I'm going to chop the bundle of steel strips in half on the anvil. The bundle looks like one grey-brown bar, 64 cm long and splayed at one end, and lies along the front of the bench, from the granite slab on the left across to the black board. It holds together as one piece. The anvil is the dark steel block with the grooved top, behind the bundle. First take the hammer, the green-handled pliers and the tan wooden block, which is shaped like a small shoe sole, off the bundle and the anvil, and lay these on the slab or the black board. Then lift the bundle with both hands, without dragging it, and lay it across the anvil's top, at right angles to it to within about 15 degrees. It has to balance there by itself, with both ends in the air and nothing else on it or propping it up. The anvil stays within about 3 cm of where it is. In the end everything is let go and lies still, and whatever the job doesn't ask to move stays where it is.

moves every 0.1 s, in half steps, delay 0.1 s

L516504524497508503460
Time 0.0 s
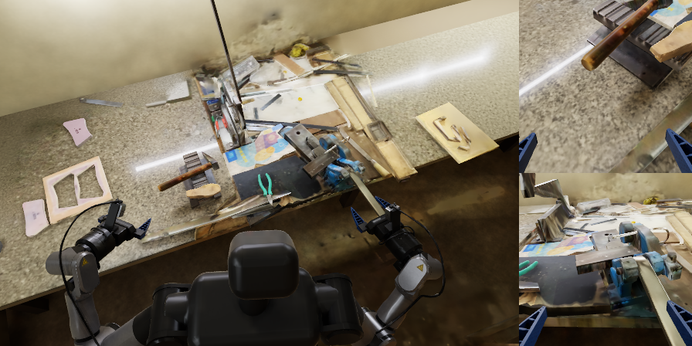C561 R589765367457526587590504543101e584780264 L387765357528558577594502465101e381757253

L532508545492516508460
L552512574490528513468e450426568
L565516594486534514487e448402595
L571522598483538518500
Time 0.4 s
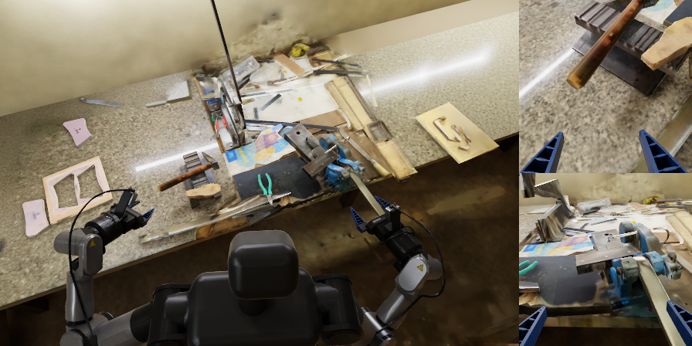C561 R589765367457526587590504543101e584780264 L397768371536565567586506449056e375747267

L570518601483538518500
L571514603485538517500
L571510605485538517500
L576510605487536516500
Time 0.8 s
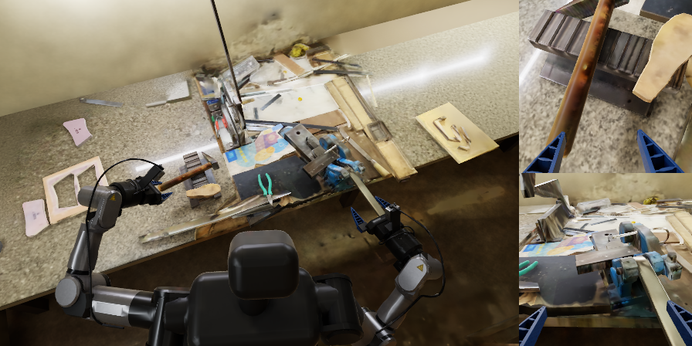C561 R589765367457526587590504543101e584780264 L408772388542576550570508429055e374735292

L578506604487536516500e598466663
L564504582489530511500e592454624
L547500561493520509500
L523500529495510504500
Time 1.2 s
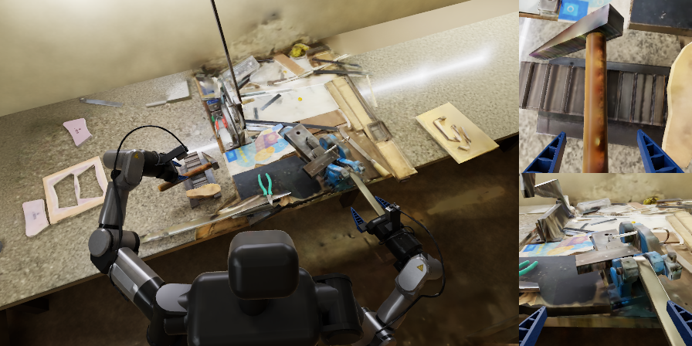C561 R589765367457526587590504543101e584780264 L421774407544584533551508414055e390730321

L510498509
hold
hold
hold
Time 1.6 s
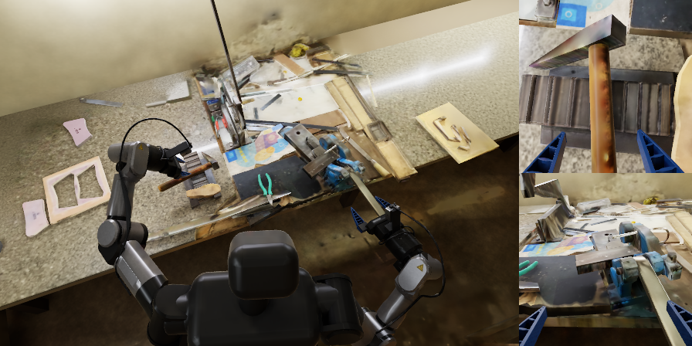C561 R589765367457526587590504543101e584780264 L423774409544584531548507413055e396728326

hold
L515524509500498500500
L525546518
L533568521
L534574525498496501500
L527560519
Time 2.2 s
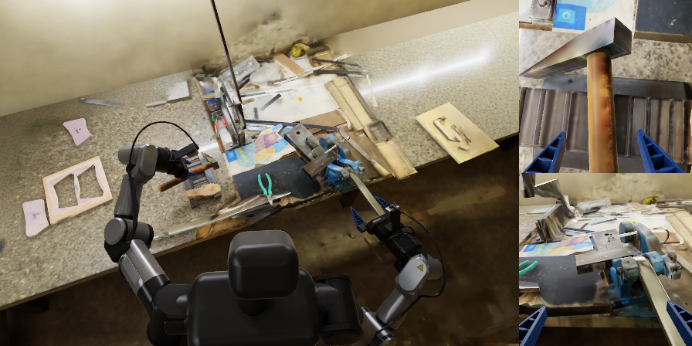C561 R589765367457526587590504543101e584780264 L429783413543584532549507413055e399731328

L518538512e512502508
L503516507e501494502
L494504502
L494498502503500501460
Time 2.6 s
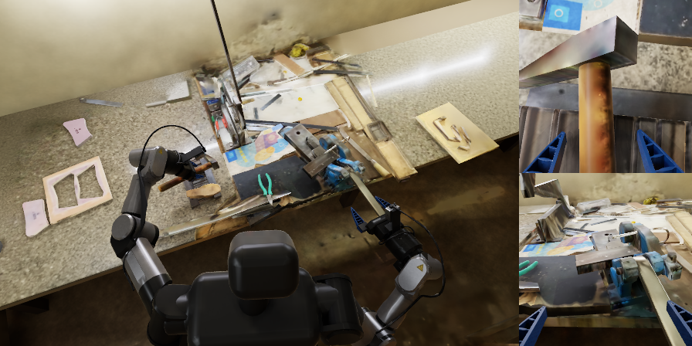C561 R589765367457526587590504543101e584780264 L432790415543585531550506414055e402733330

L496498502503500501460
L496500502500500500460
L498502501500498500476
L500502500500500500476
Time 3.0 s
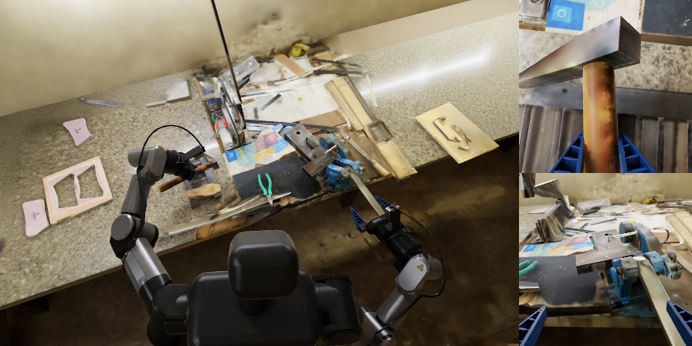C561 R589765367457526587590504543101e584780264 L432790415543585532550507414024e402733330

L499502498500500500476
hold
hold
hold
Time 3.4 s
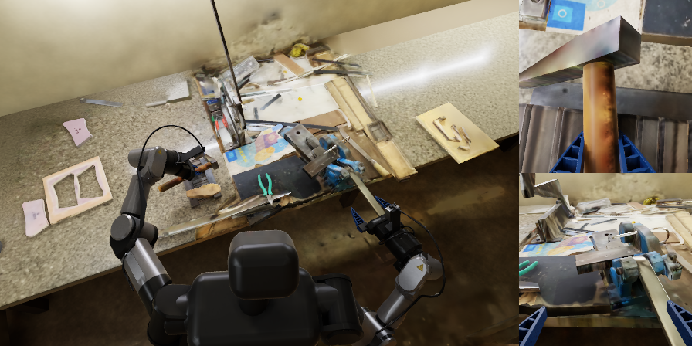C561 R589765367457526587590504543101e584780264 L432790415543584532550507414024e401733329

hold
L496478500506500504490
L492454501513500510490
L480438508534500519490
L472438511550502527490
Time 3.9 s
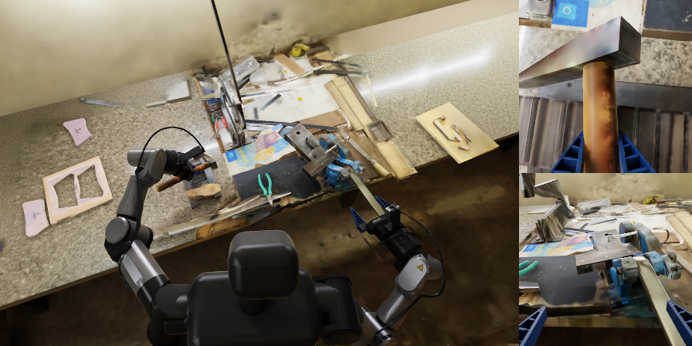C561 R589765367457526587590504543101e584780264 L430786415538585538550515415024e396732326

L426462504543496526490
L392478506532490519490
L365492508521482513490
L368494509514482507490
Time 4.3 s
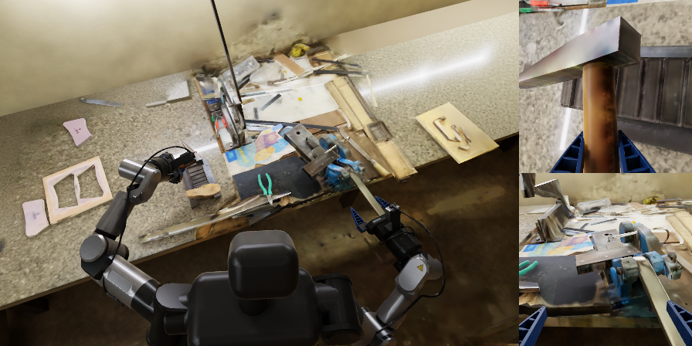C561 R589765367457526587590504543101e584780264 L413781416522577560549544425024e383731312

L366500512510482504490
L362502511512482504490
L379530511512484504490
L392558510510484502490e501542493
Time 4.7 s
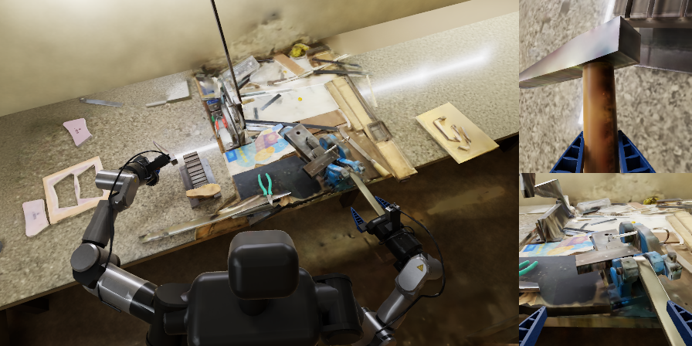C561 R589765367457526587590504543101e584780264 L386785417511574567555551434024e379732306

L445586508504490500490e512558502
L486594508
L506564508
L499536507
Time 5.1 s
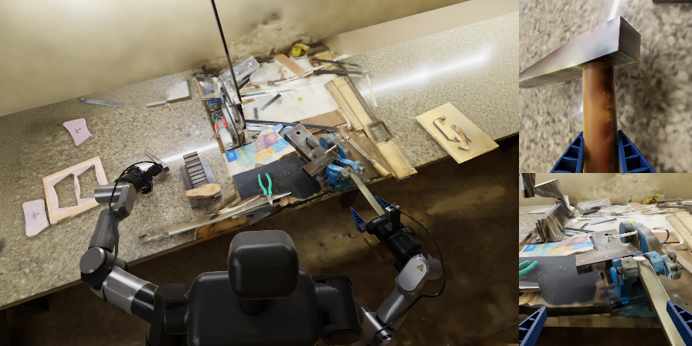C561 R589765367457526587590504543101e584780264 L376803417506573568558553438024e381741306

L498506510
L500498506
L502494504502502499518
L502494504502500499518
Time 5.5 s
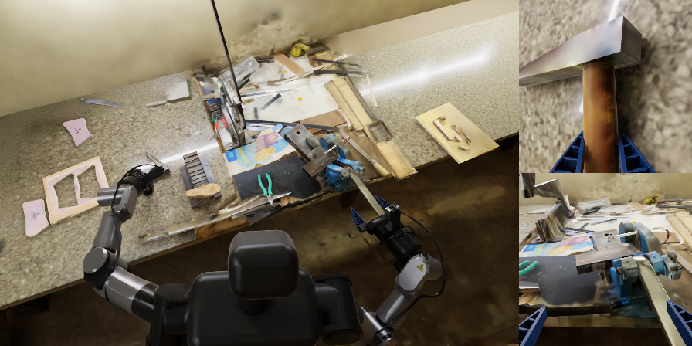C561 R589765367457526587590504543101e584780264 L375806417506572569558554439025e382743306

L502494504502500499515
L502498504
hold
hold
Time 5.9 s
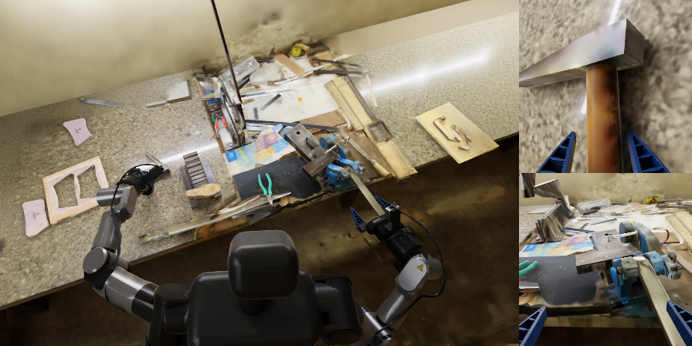C561 R589765367457526587590504543101e584780264 L375805418506572569558554439040e382743306

hold
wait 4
L499482483
L502466467
L532448457489508500500
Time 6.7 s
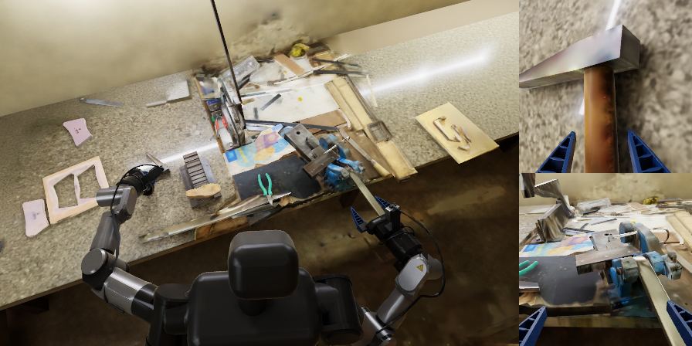C561 R589765367457526587590504543101e584780264 L376803416507572569558553439040e380742305

L569442452478516498500
L595432463477520497533
L598436466475520497533
L602440464474522495520
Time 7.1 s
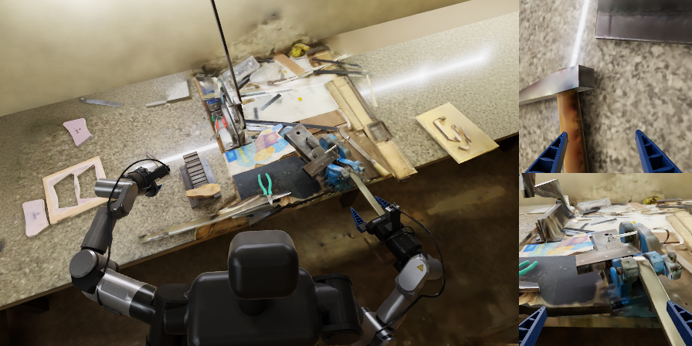C561 R589765367457526587590504543101e584780264 L390793406515582556552541425061e378733303

L603436466474522495500
L607438467474522495500
L608438468474522495500
L603440466474522495500
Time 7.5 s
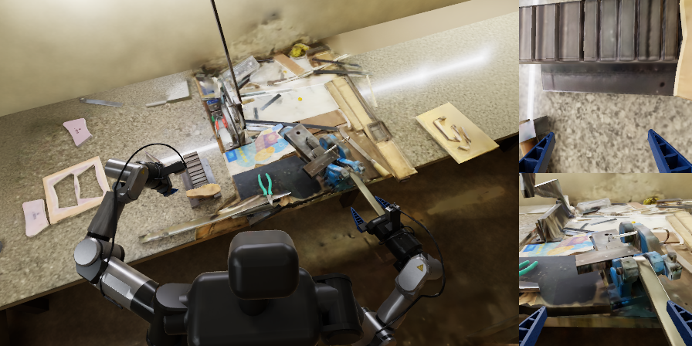C561 R589765367457526587590504543101e584780264 L412781398525590535540523411073e383727312

L603438466474520495500
L599446468474520495500
L591456469475520497500
L547496483487510501500
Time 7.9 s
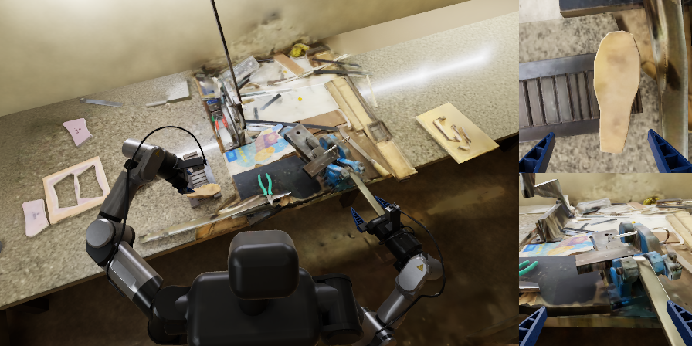C561 R589765367457526587590504543101e584780264 L433770390534593511526502404073e392718322

L510528498
L495530498
L496512500e499490498
L496500502e501486497
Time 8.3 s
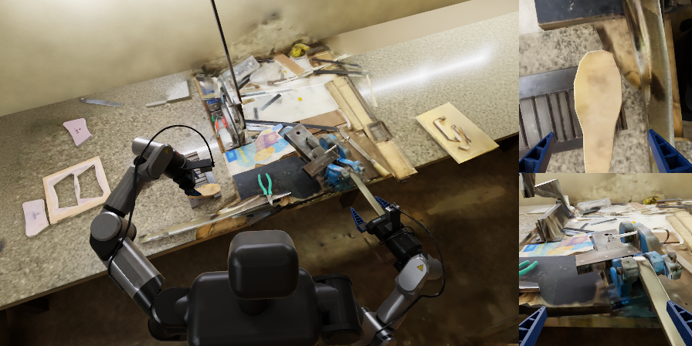C561 R589765367457526587590504543101e584780264 L438773389534594507523499403073e395714324

L494498502
L496498502
hold
hold
hold
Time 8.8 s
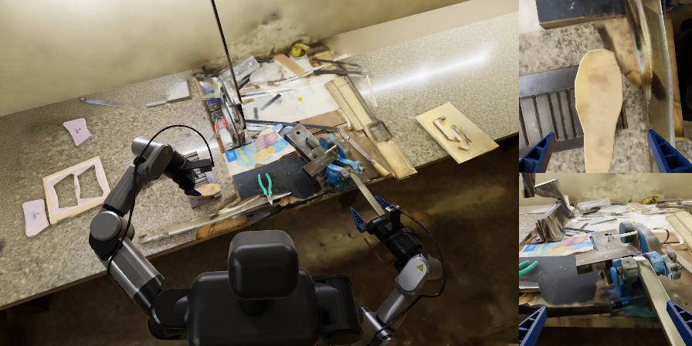C561 R589765367457526587590504543101e584780264 L437773389533594507524499403073e395713324

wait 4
L510524502
L519550505
L525574503
L527582502
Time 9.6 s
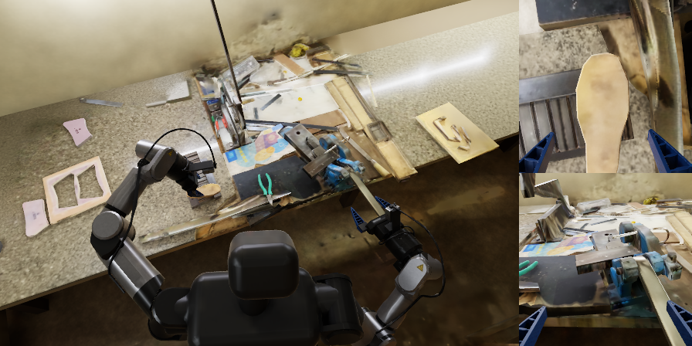C561 R589765367457526587590504543101e584780264 L439779390533594509524500403073e395715325

L522564500
L514542498e507504506
L507518501e503494503
L502506499
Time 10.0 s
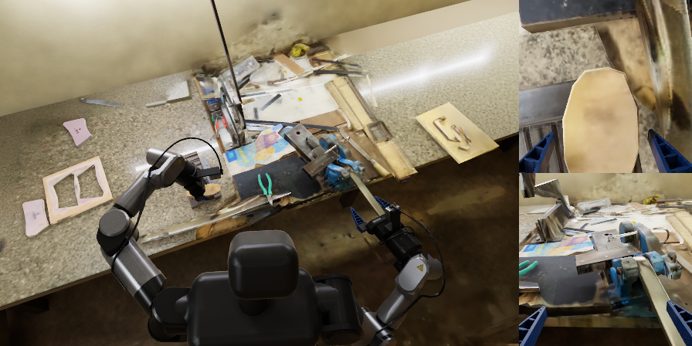C561 R589765367457526587590504543101e584780264 L443790391533594508524500403073e396719326

L503500501500500500460
L502500499500500500460
L502500499500500500460
L502500499500500500460
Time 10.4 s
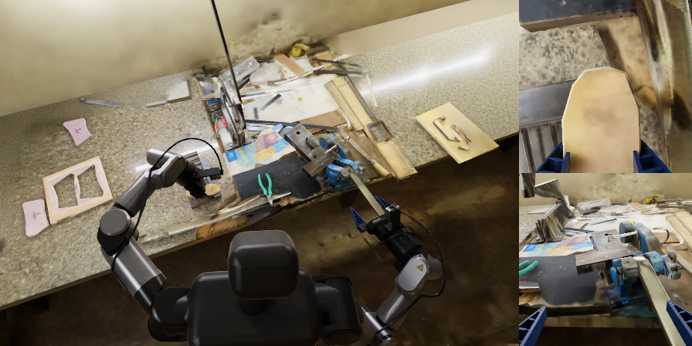C561 R589765367457526587590504543101e584780264 L443790391533594508524500403041e397718327

L502500499500500500460
L502500499500500500460
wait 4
L496474502
L492448501500498500490
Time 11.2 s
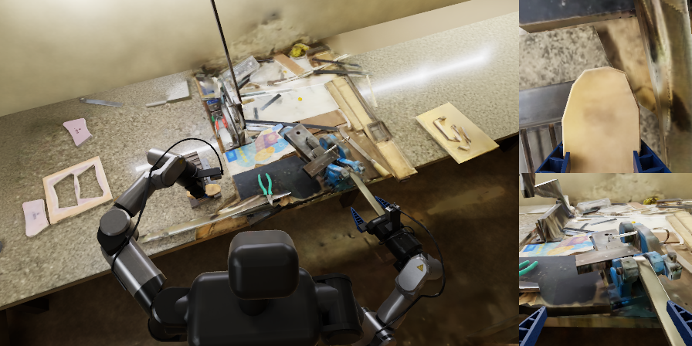C561 R589765367457526587590504543101e584780264 L443790390533594507524499403041e396718326

L440460512502482499490
L392486516502468499490
L363508515500462500490
L367512514500464500490
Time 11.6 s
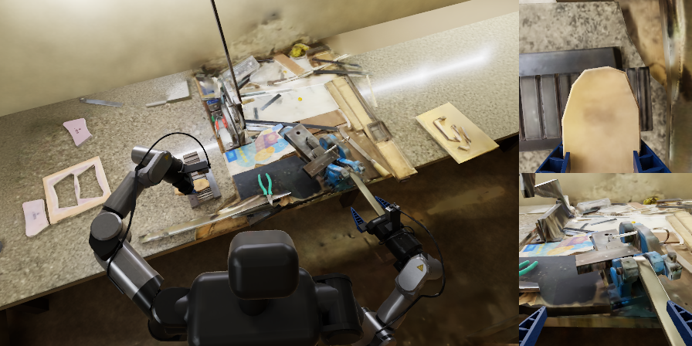C561 R589765367457526587590504543101e584780264 L429784392531594513537500407041e392715323

L365514514500464500490
L365516514499462498490
L375538512499464498490
L385560510500468500490
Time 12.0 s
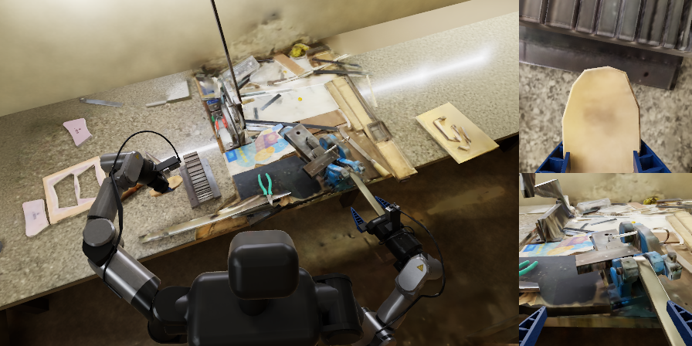C561 R589765367457526587590504543101e584780264 L402787396527594521560500420041e388718319

L435586505498482501490
L478600498497494499490
L503578497
L498550494
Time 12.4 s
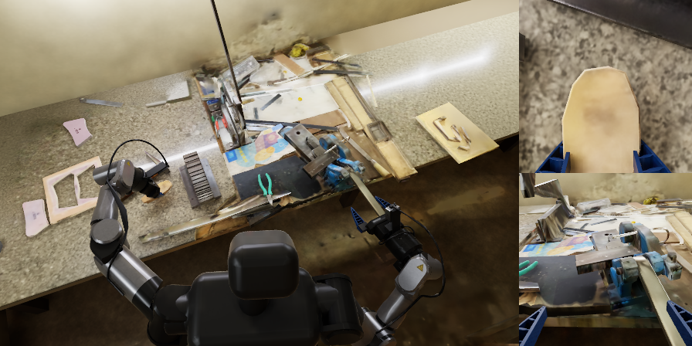C561 R589765367457526587590504543101e584780264 L391803397525594523568500426041e389725320

L498520501
L499508498
L500500500500500500525
L500500500500500500525
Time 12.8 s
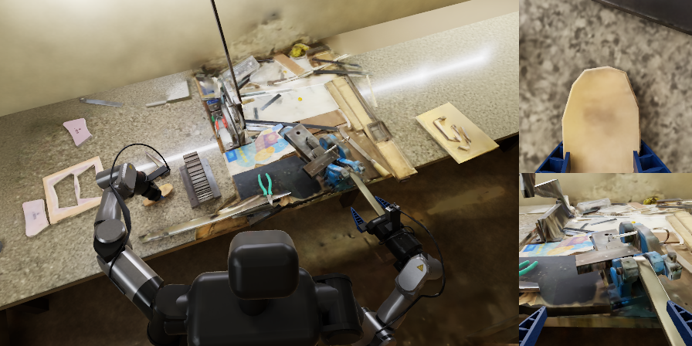C561 R589765367457526587590504543101e584780264 L391808397525594523568500427042e390728321

L500500500500500500521
hold
hold
hold
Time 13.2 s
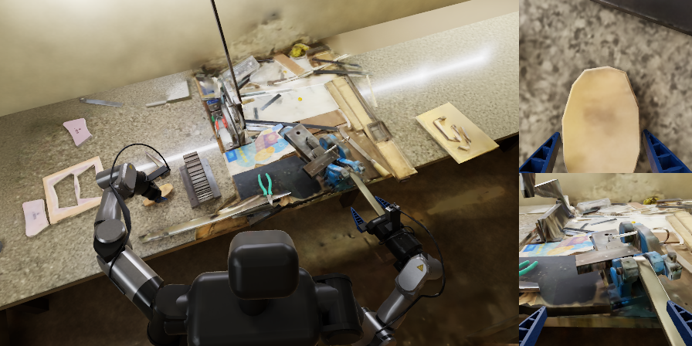C561 R589765367457526587590504543101e584780264 L391808397525594523568500427064e390728321

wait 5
R474506511490502496461 L494472492
R450512521478504494461 L489446485
R412518532467502488475e559454497 L512434452501514502500
R389526539457502485494e590428524 L544438419501528502500
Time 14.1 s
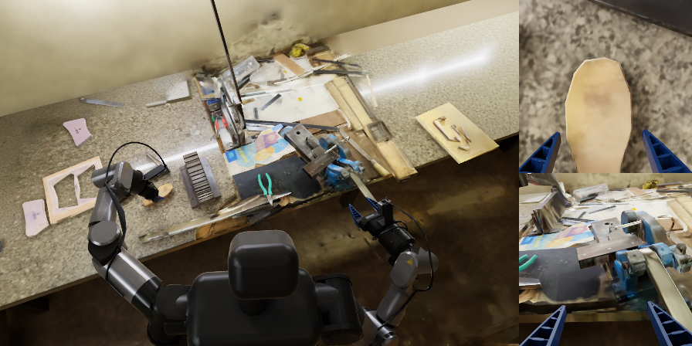C561 R583767371461537584592507539066e588777266 L391801394525594522567500426064e386724317

R372534536456500482500 L565454400501536502495
R373528537459500480500 L573470394499538503495
R371522538462500481500e568390660 L579478392499538503500
R373518537465500482500e538374681 L576476395499538503500
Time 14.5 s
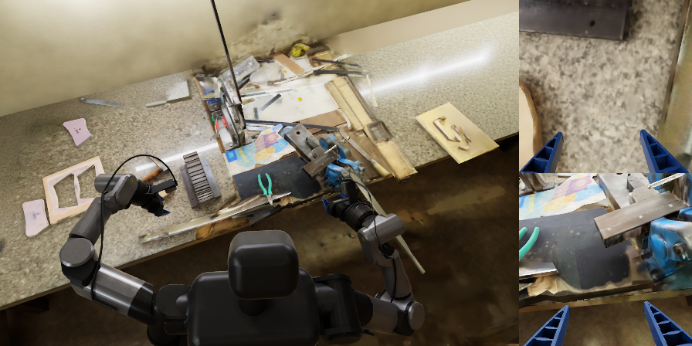C561 R559774378470566569594511531063e602763283 L404792374529595515546501411060e377713302

R380524534466500481500 L557482418499530503500
R379520537469502482500 L541486442501520502500
R372514536473502483500e417396666 L519492473500510500500
R371516534475504482500e396390647 L506496493
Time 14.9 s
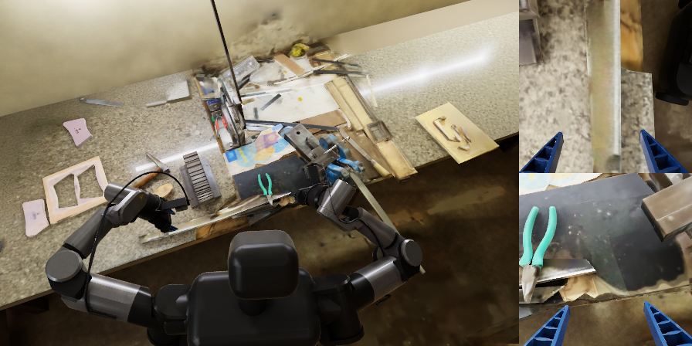C561 R535780384479584550596509525063e598744317 L415789359530595509529500404060e375708293

R373516533478504483500e374406625
R370514532481502484500
R404510524487502488500
R434508512492502490500e418466536
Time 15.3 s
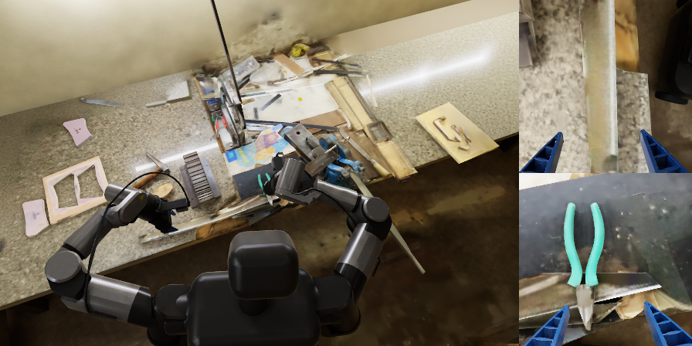C561 R510784390490593536598503521063e577728340 L415789358530595509528500404060e375708293

R473504507496502495500e460476514
R489498505
hold
hold
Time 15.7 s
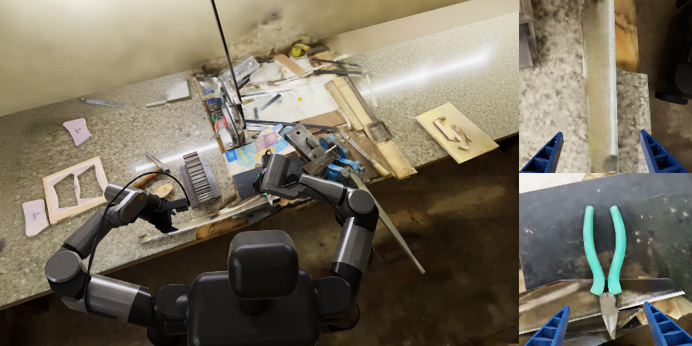C561 R505785391493594533598500520063e568725344 L415789358530595509528500404060e375708293

hold
R497526508
R496552517
R498578520499500498500
R497586525e482528503
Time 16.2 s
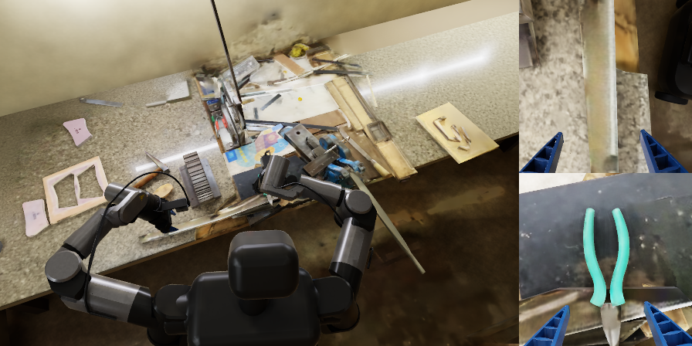C561 R504791394493594534598500520063e567727344 L415789358530595509528500404060e375708293

R498568516e486518502
R503542512
R500518504
R500508500
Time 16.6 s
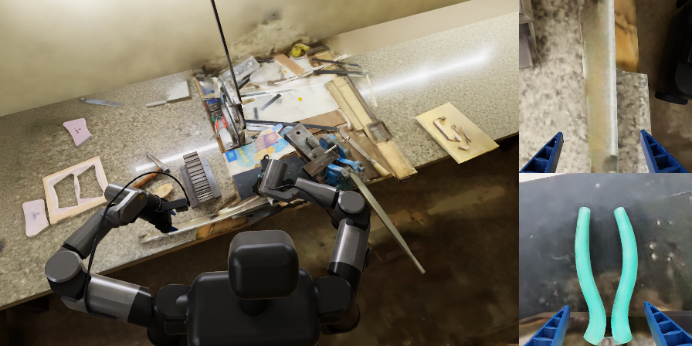C561 R503803397493594534598500520063e564731344 L415789358530595509528500404060e375708293

R500502500502500499460
R500502500502500499460
R499502498499500498460
R502502499499500498460
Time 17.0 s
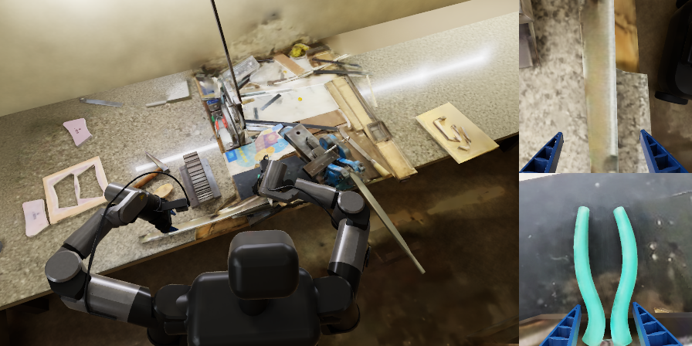C561 R503803398494594534598499520043e564732344 L415789358530595509528500404060e375708293

R501502497500500500460
R501502497500500500460
hold
hold
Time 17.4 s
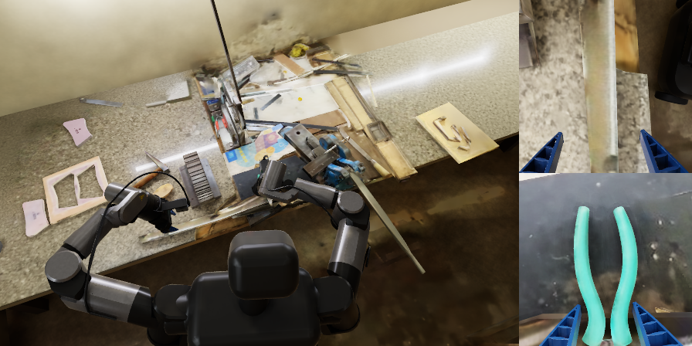C561 R503803397493594534598499520043e564731344 L415789358530595509528500404060e375708293

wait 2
R501480502500496500490
R502458504500494500490
R500454515504474505490
R498464527508454508490
R505482528508450508490
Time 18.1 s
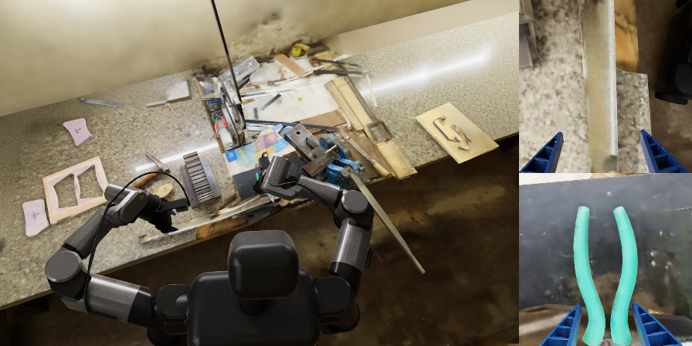C561 R503798398488594533594500535043e567729344 L415789358530595509528500404060e375708293

R505492528508450508490
R505494528508450510490
R503494529506450510490
R504494531506452508490
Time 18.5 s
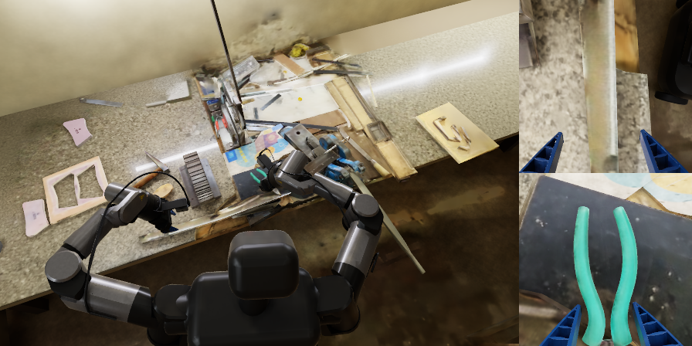C561 R504797403470591529572502569043e573730342 L415789358530595509528500404060e375708293

R504496531508452508490
R501500528508450510490
R499504529506450510490
R498524522503464507490
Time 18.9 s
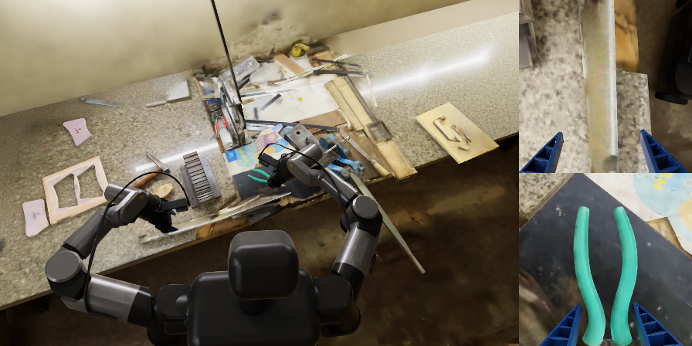C561 R506798408457588519540500592043e572733341 L415789358530595509528500404060e375708293

R496542517502476506490
R496540506502488504490
R495528504
R493510503
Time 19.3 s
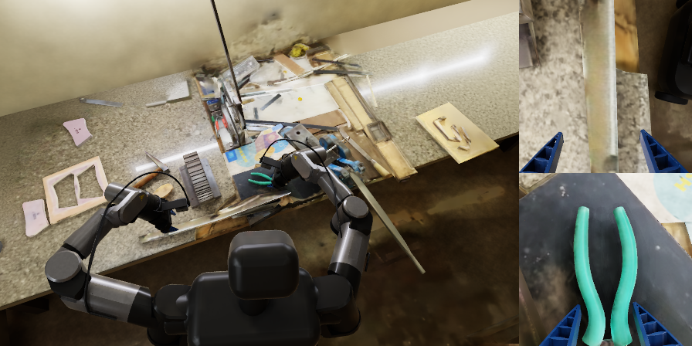C561 R506806410452587512526500597043e566738343 L415789358530595509528500404060e375708293

R494498502
R496498502500500500519
R497498503500500500519
R496496502500500500516
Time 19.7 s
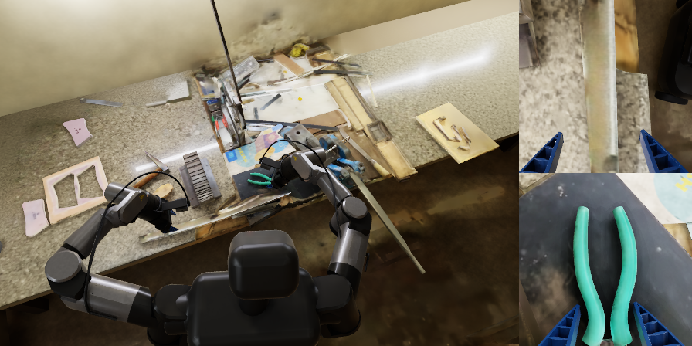C561 R506807411452587513526500597052e566738343 L415789358530595509528500404060e375708293

R498496501
hold
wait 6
R506478498
R513458495
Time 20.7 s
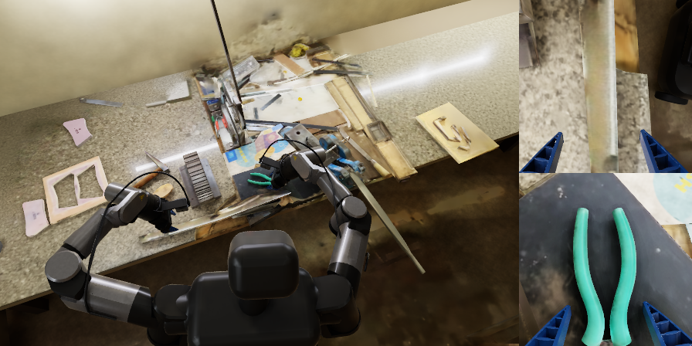C561 R506806410452587512526501597061e568737342 L415789358530595509528500404060e375708293

R505434474507490497500
R491422452515482494500
R462446429522472491517
R442474416528466489517
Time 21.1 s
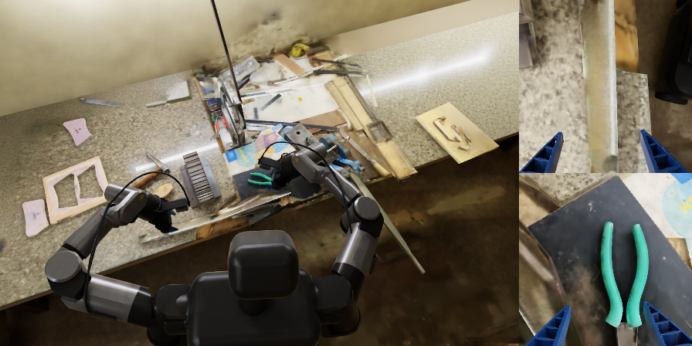C561 R505794404453587515517493598064e574733341 L415789358530595509528500404060e375708293

R429494406527462487509
R429496406527462487500
R428494410525464487500
R430494414525466487500e476508510
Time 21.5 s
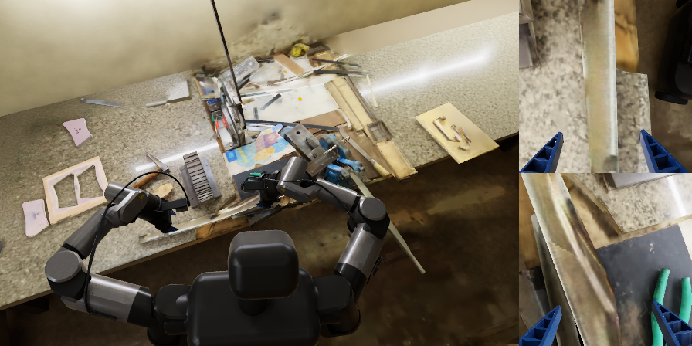C561 R491791386457588521491473596077e577730340 L415789358530595509528500404060e375708293

R447498433518474491500e474510511
R459498448511480495500
R484500476507490497500
R493500488
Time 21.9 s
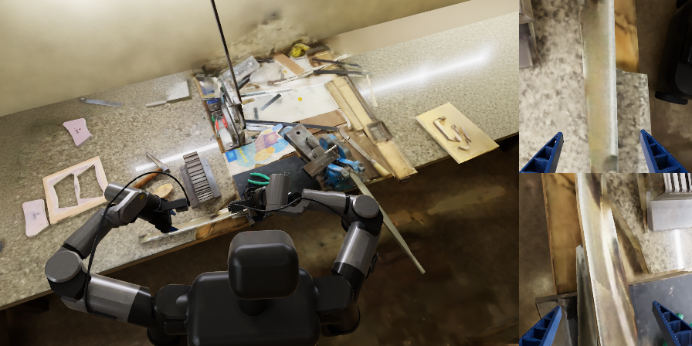C561 R481790375459588525474462589077e573731341 L415789358530595509528500404060e375708293

hold
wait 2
R491518504497502499500 L505516502
R484534509496502500500 L510534504
R473554513494500500500 L516558502501498502500
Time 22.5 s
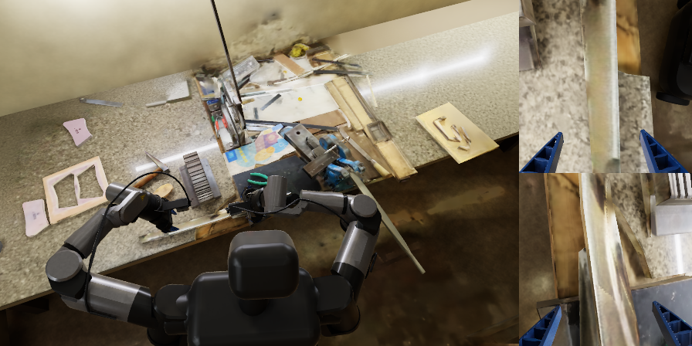C561 R480792375459588525473462589077e571732342 L416791359530595509528501404060e375709294

R468570517493500499500 L518570501
R469568515 L519568499
R474558511 L515560500
R483540505 L511542500
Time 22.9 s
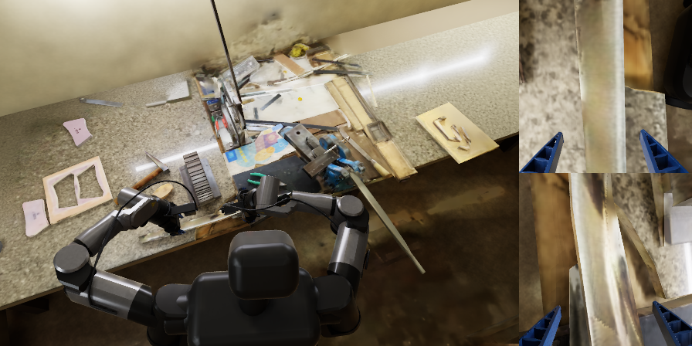C561 R473805379460589522473465590077e564738343 L420804360529595510528502404060e375714298

R489528500 L506528500
R494512500 L502514499
R497506499 L497508499
R497502499501498502460e501510497 L497504499500500500460
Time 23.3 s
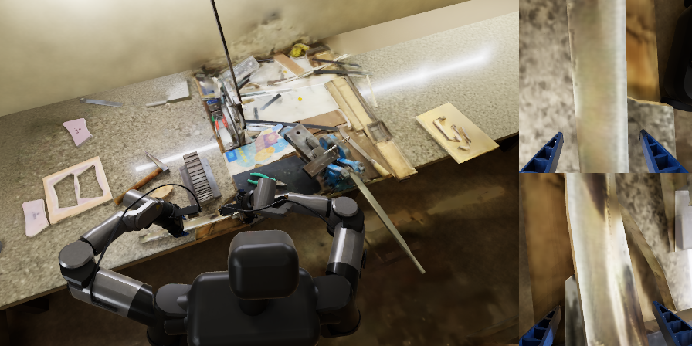C561 R472808379460589522473465590077e562741343 L421807360529595510528501404060e376716300

R497502499501498502460 L497504499500500500460
R499502498500500500460 L499502498500500500460
R497500499500500500460 L499502498500500500465
R497500499500500500460 L499502498500500500465
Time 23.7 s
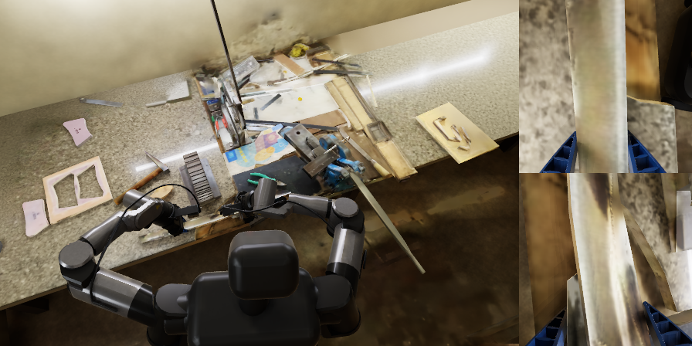C561 R472809379460589522473465590060e562741343 L421807360529595510528501404036e376716300

R497500499500500500460 L497502499500500500464
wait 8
R500480500 L499482498
R500462500 L500462500
R498432505 L500434504
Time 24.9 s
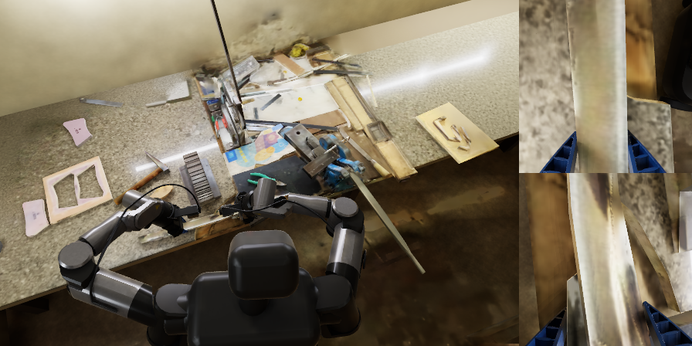C561 R472808378460589521473467590060e562740343 L421806359530595509528500404036e376715299

R499412513 L500416511
R490408524 L491412521
R482412531 L482414531
R464432554 L465436551
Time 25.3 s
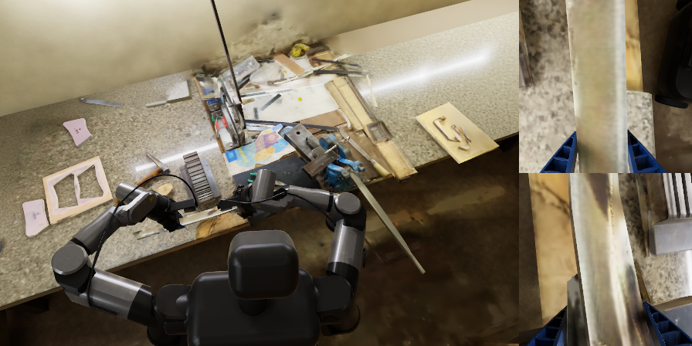C561 R471794379460589520473467590060e560734345 L420792361530595508528500404036e376711298

R449454571 L451456566
R443476577 L445478572
R442484580 L442486576
R446492574 L447492571501498502490
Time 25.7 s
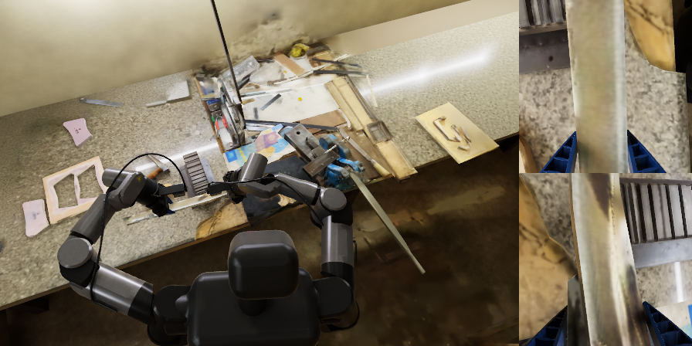C561 R461788392460589521472466590060e547730346 L410786373529595509528501404036e379712304

R449494571502500504490 L451494566
R469508545 L470512543
R487520521 L488526518
R495520509 L497526503
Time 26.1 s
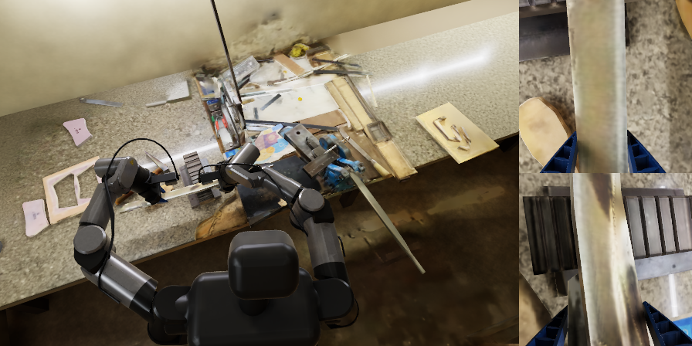C561 R454790402459589521472466590060e532729345 L402788383529595510528501404035e384716313

R496514506 L498518501
R497500508 L499506503
R498500505
hold
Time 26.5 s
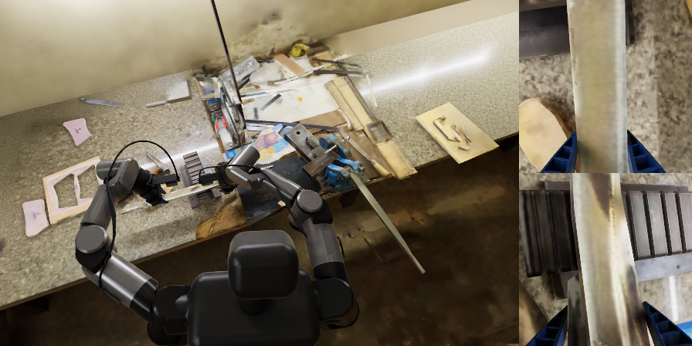C561 R453792403459589521472466590060e531731345 L402790384529595510528502404035e384717314

hold
hold
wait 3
R499500503500502500526 L502502499500500500531
R499500503500502500526 L502502499500500500531
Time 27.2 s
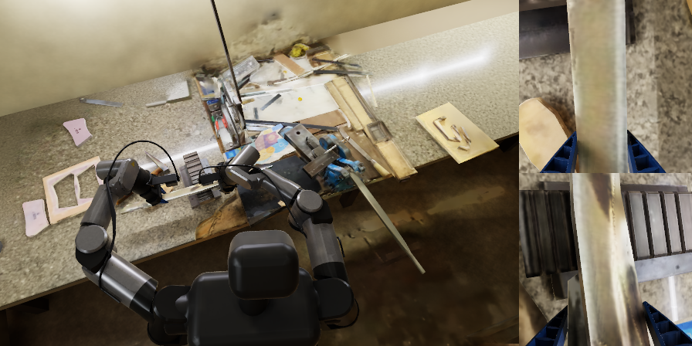C561 R453793403459589521472466590062e531731345 L402790384529595510529502404037e384717314

R500500500500500500522 L502502499500500500526
L500500500500500500507
hold
hold
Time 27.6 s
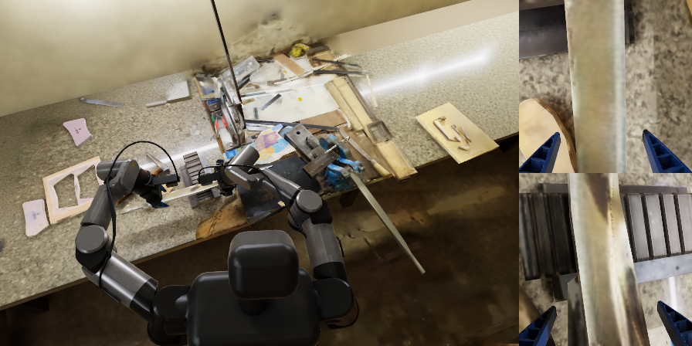C561 R453792403459589521472466590085e531730345 L402791384529595510528502404064e384717313

hold
R508486499 L495484498
R515470494 L490468498
R521452489 L484446498
R524440486 L481432497
R532426483 L477416497
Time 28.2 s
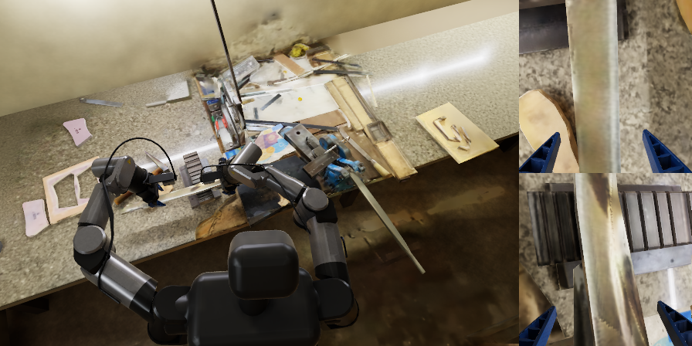C561 R456786401459589521473466590085e536728346 L400784382528596509528501404064e384714313

R535416481 L474408495
R529432486 L480426499
R520450490 L482448499
R508476494 L490474498
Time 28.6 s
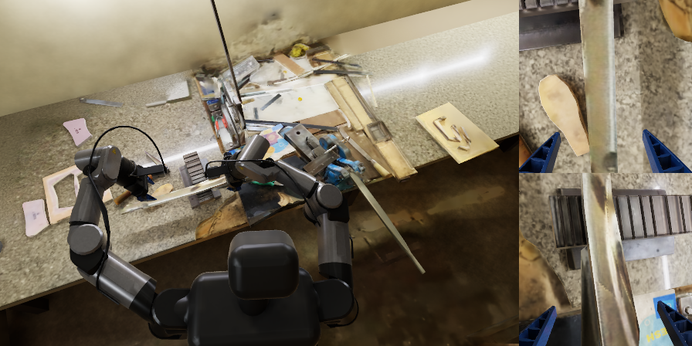C561 R463772398459589521472466590085e544722347 L396769382529595510528501404064e385707312

R501490497e506484500 L493488499
Re506488500
hold
hold
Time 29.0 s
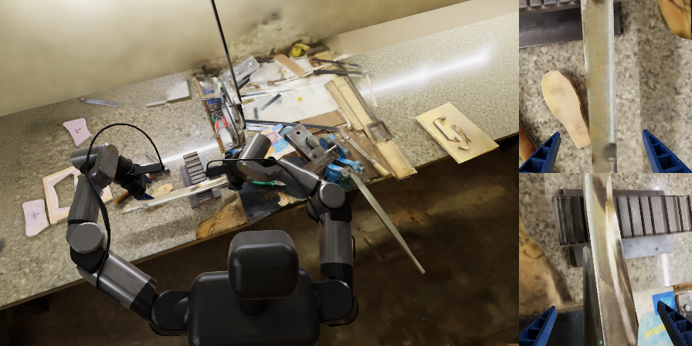C561 R464771398459589521472466590085e545720347 L395767381528595510528501404064e386705312

hold
hold
hold
hold
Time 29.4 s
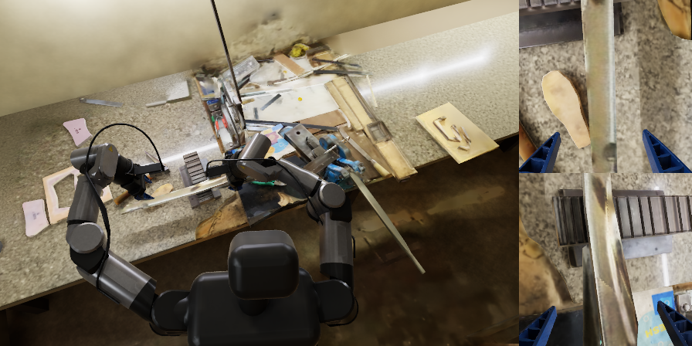C561 R463770397459589521472466590085e545719347 L395767381529595510529502404064e386705312

hold
hold
hold
hold
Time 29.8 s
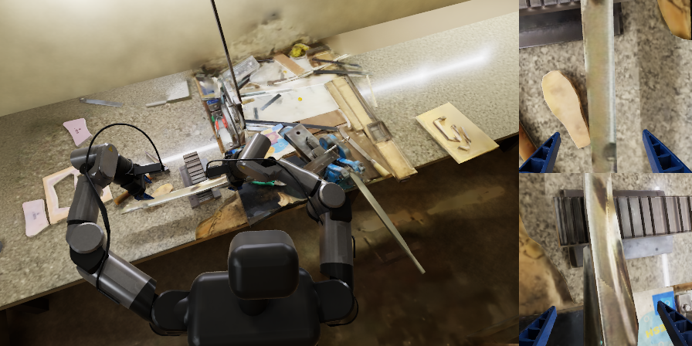C561 R463770397459589521472466590085e545719347 L395767381529595510528502404064e386705312

hold
hold
hold
hold
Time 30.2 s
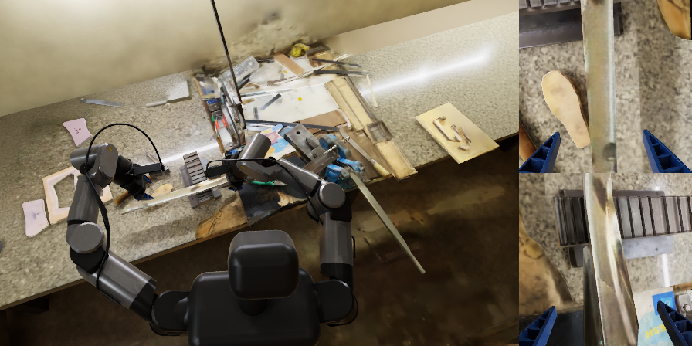C561 R463770397459589521472466590085e545719347 L395767381529595510528502404064e386705312

done
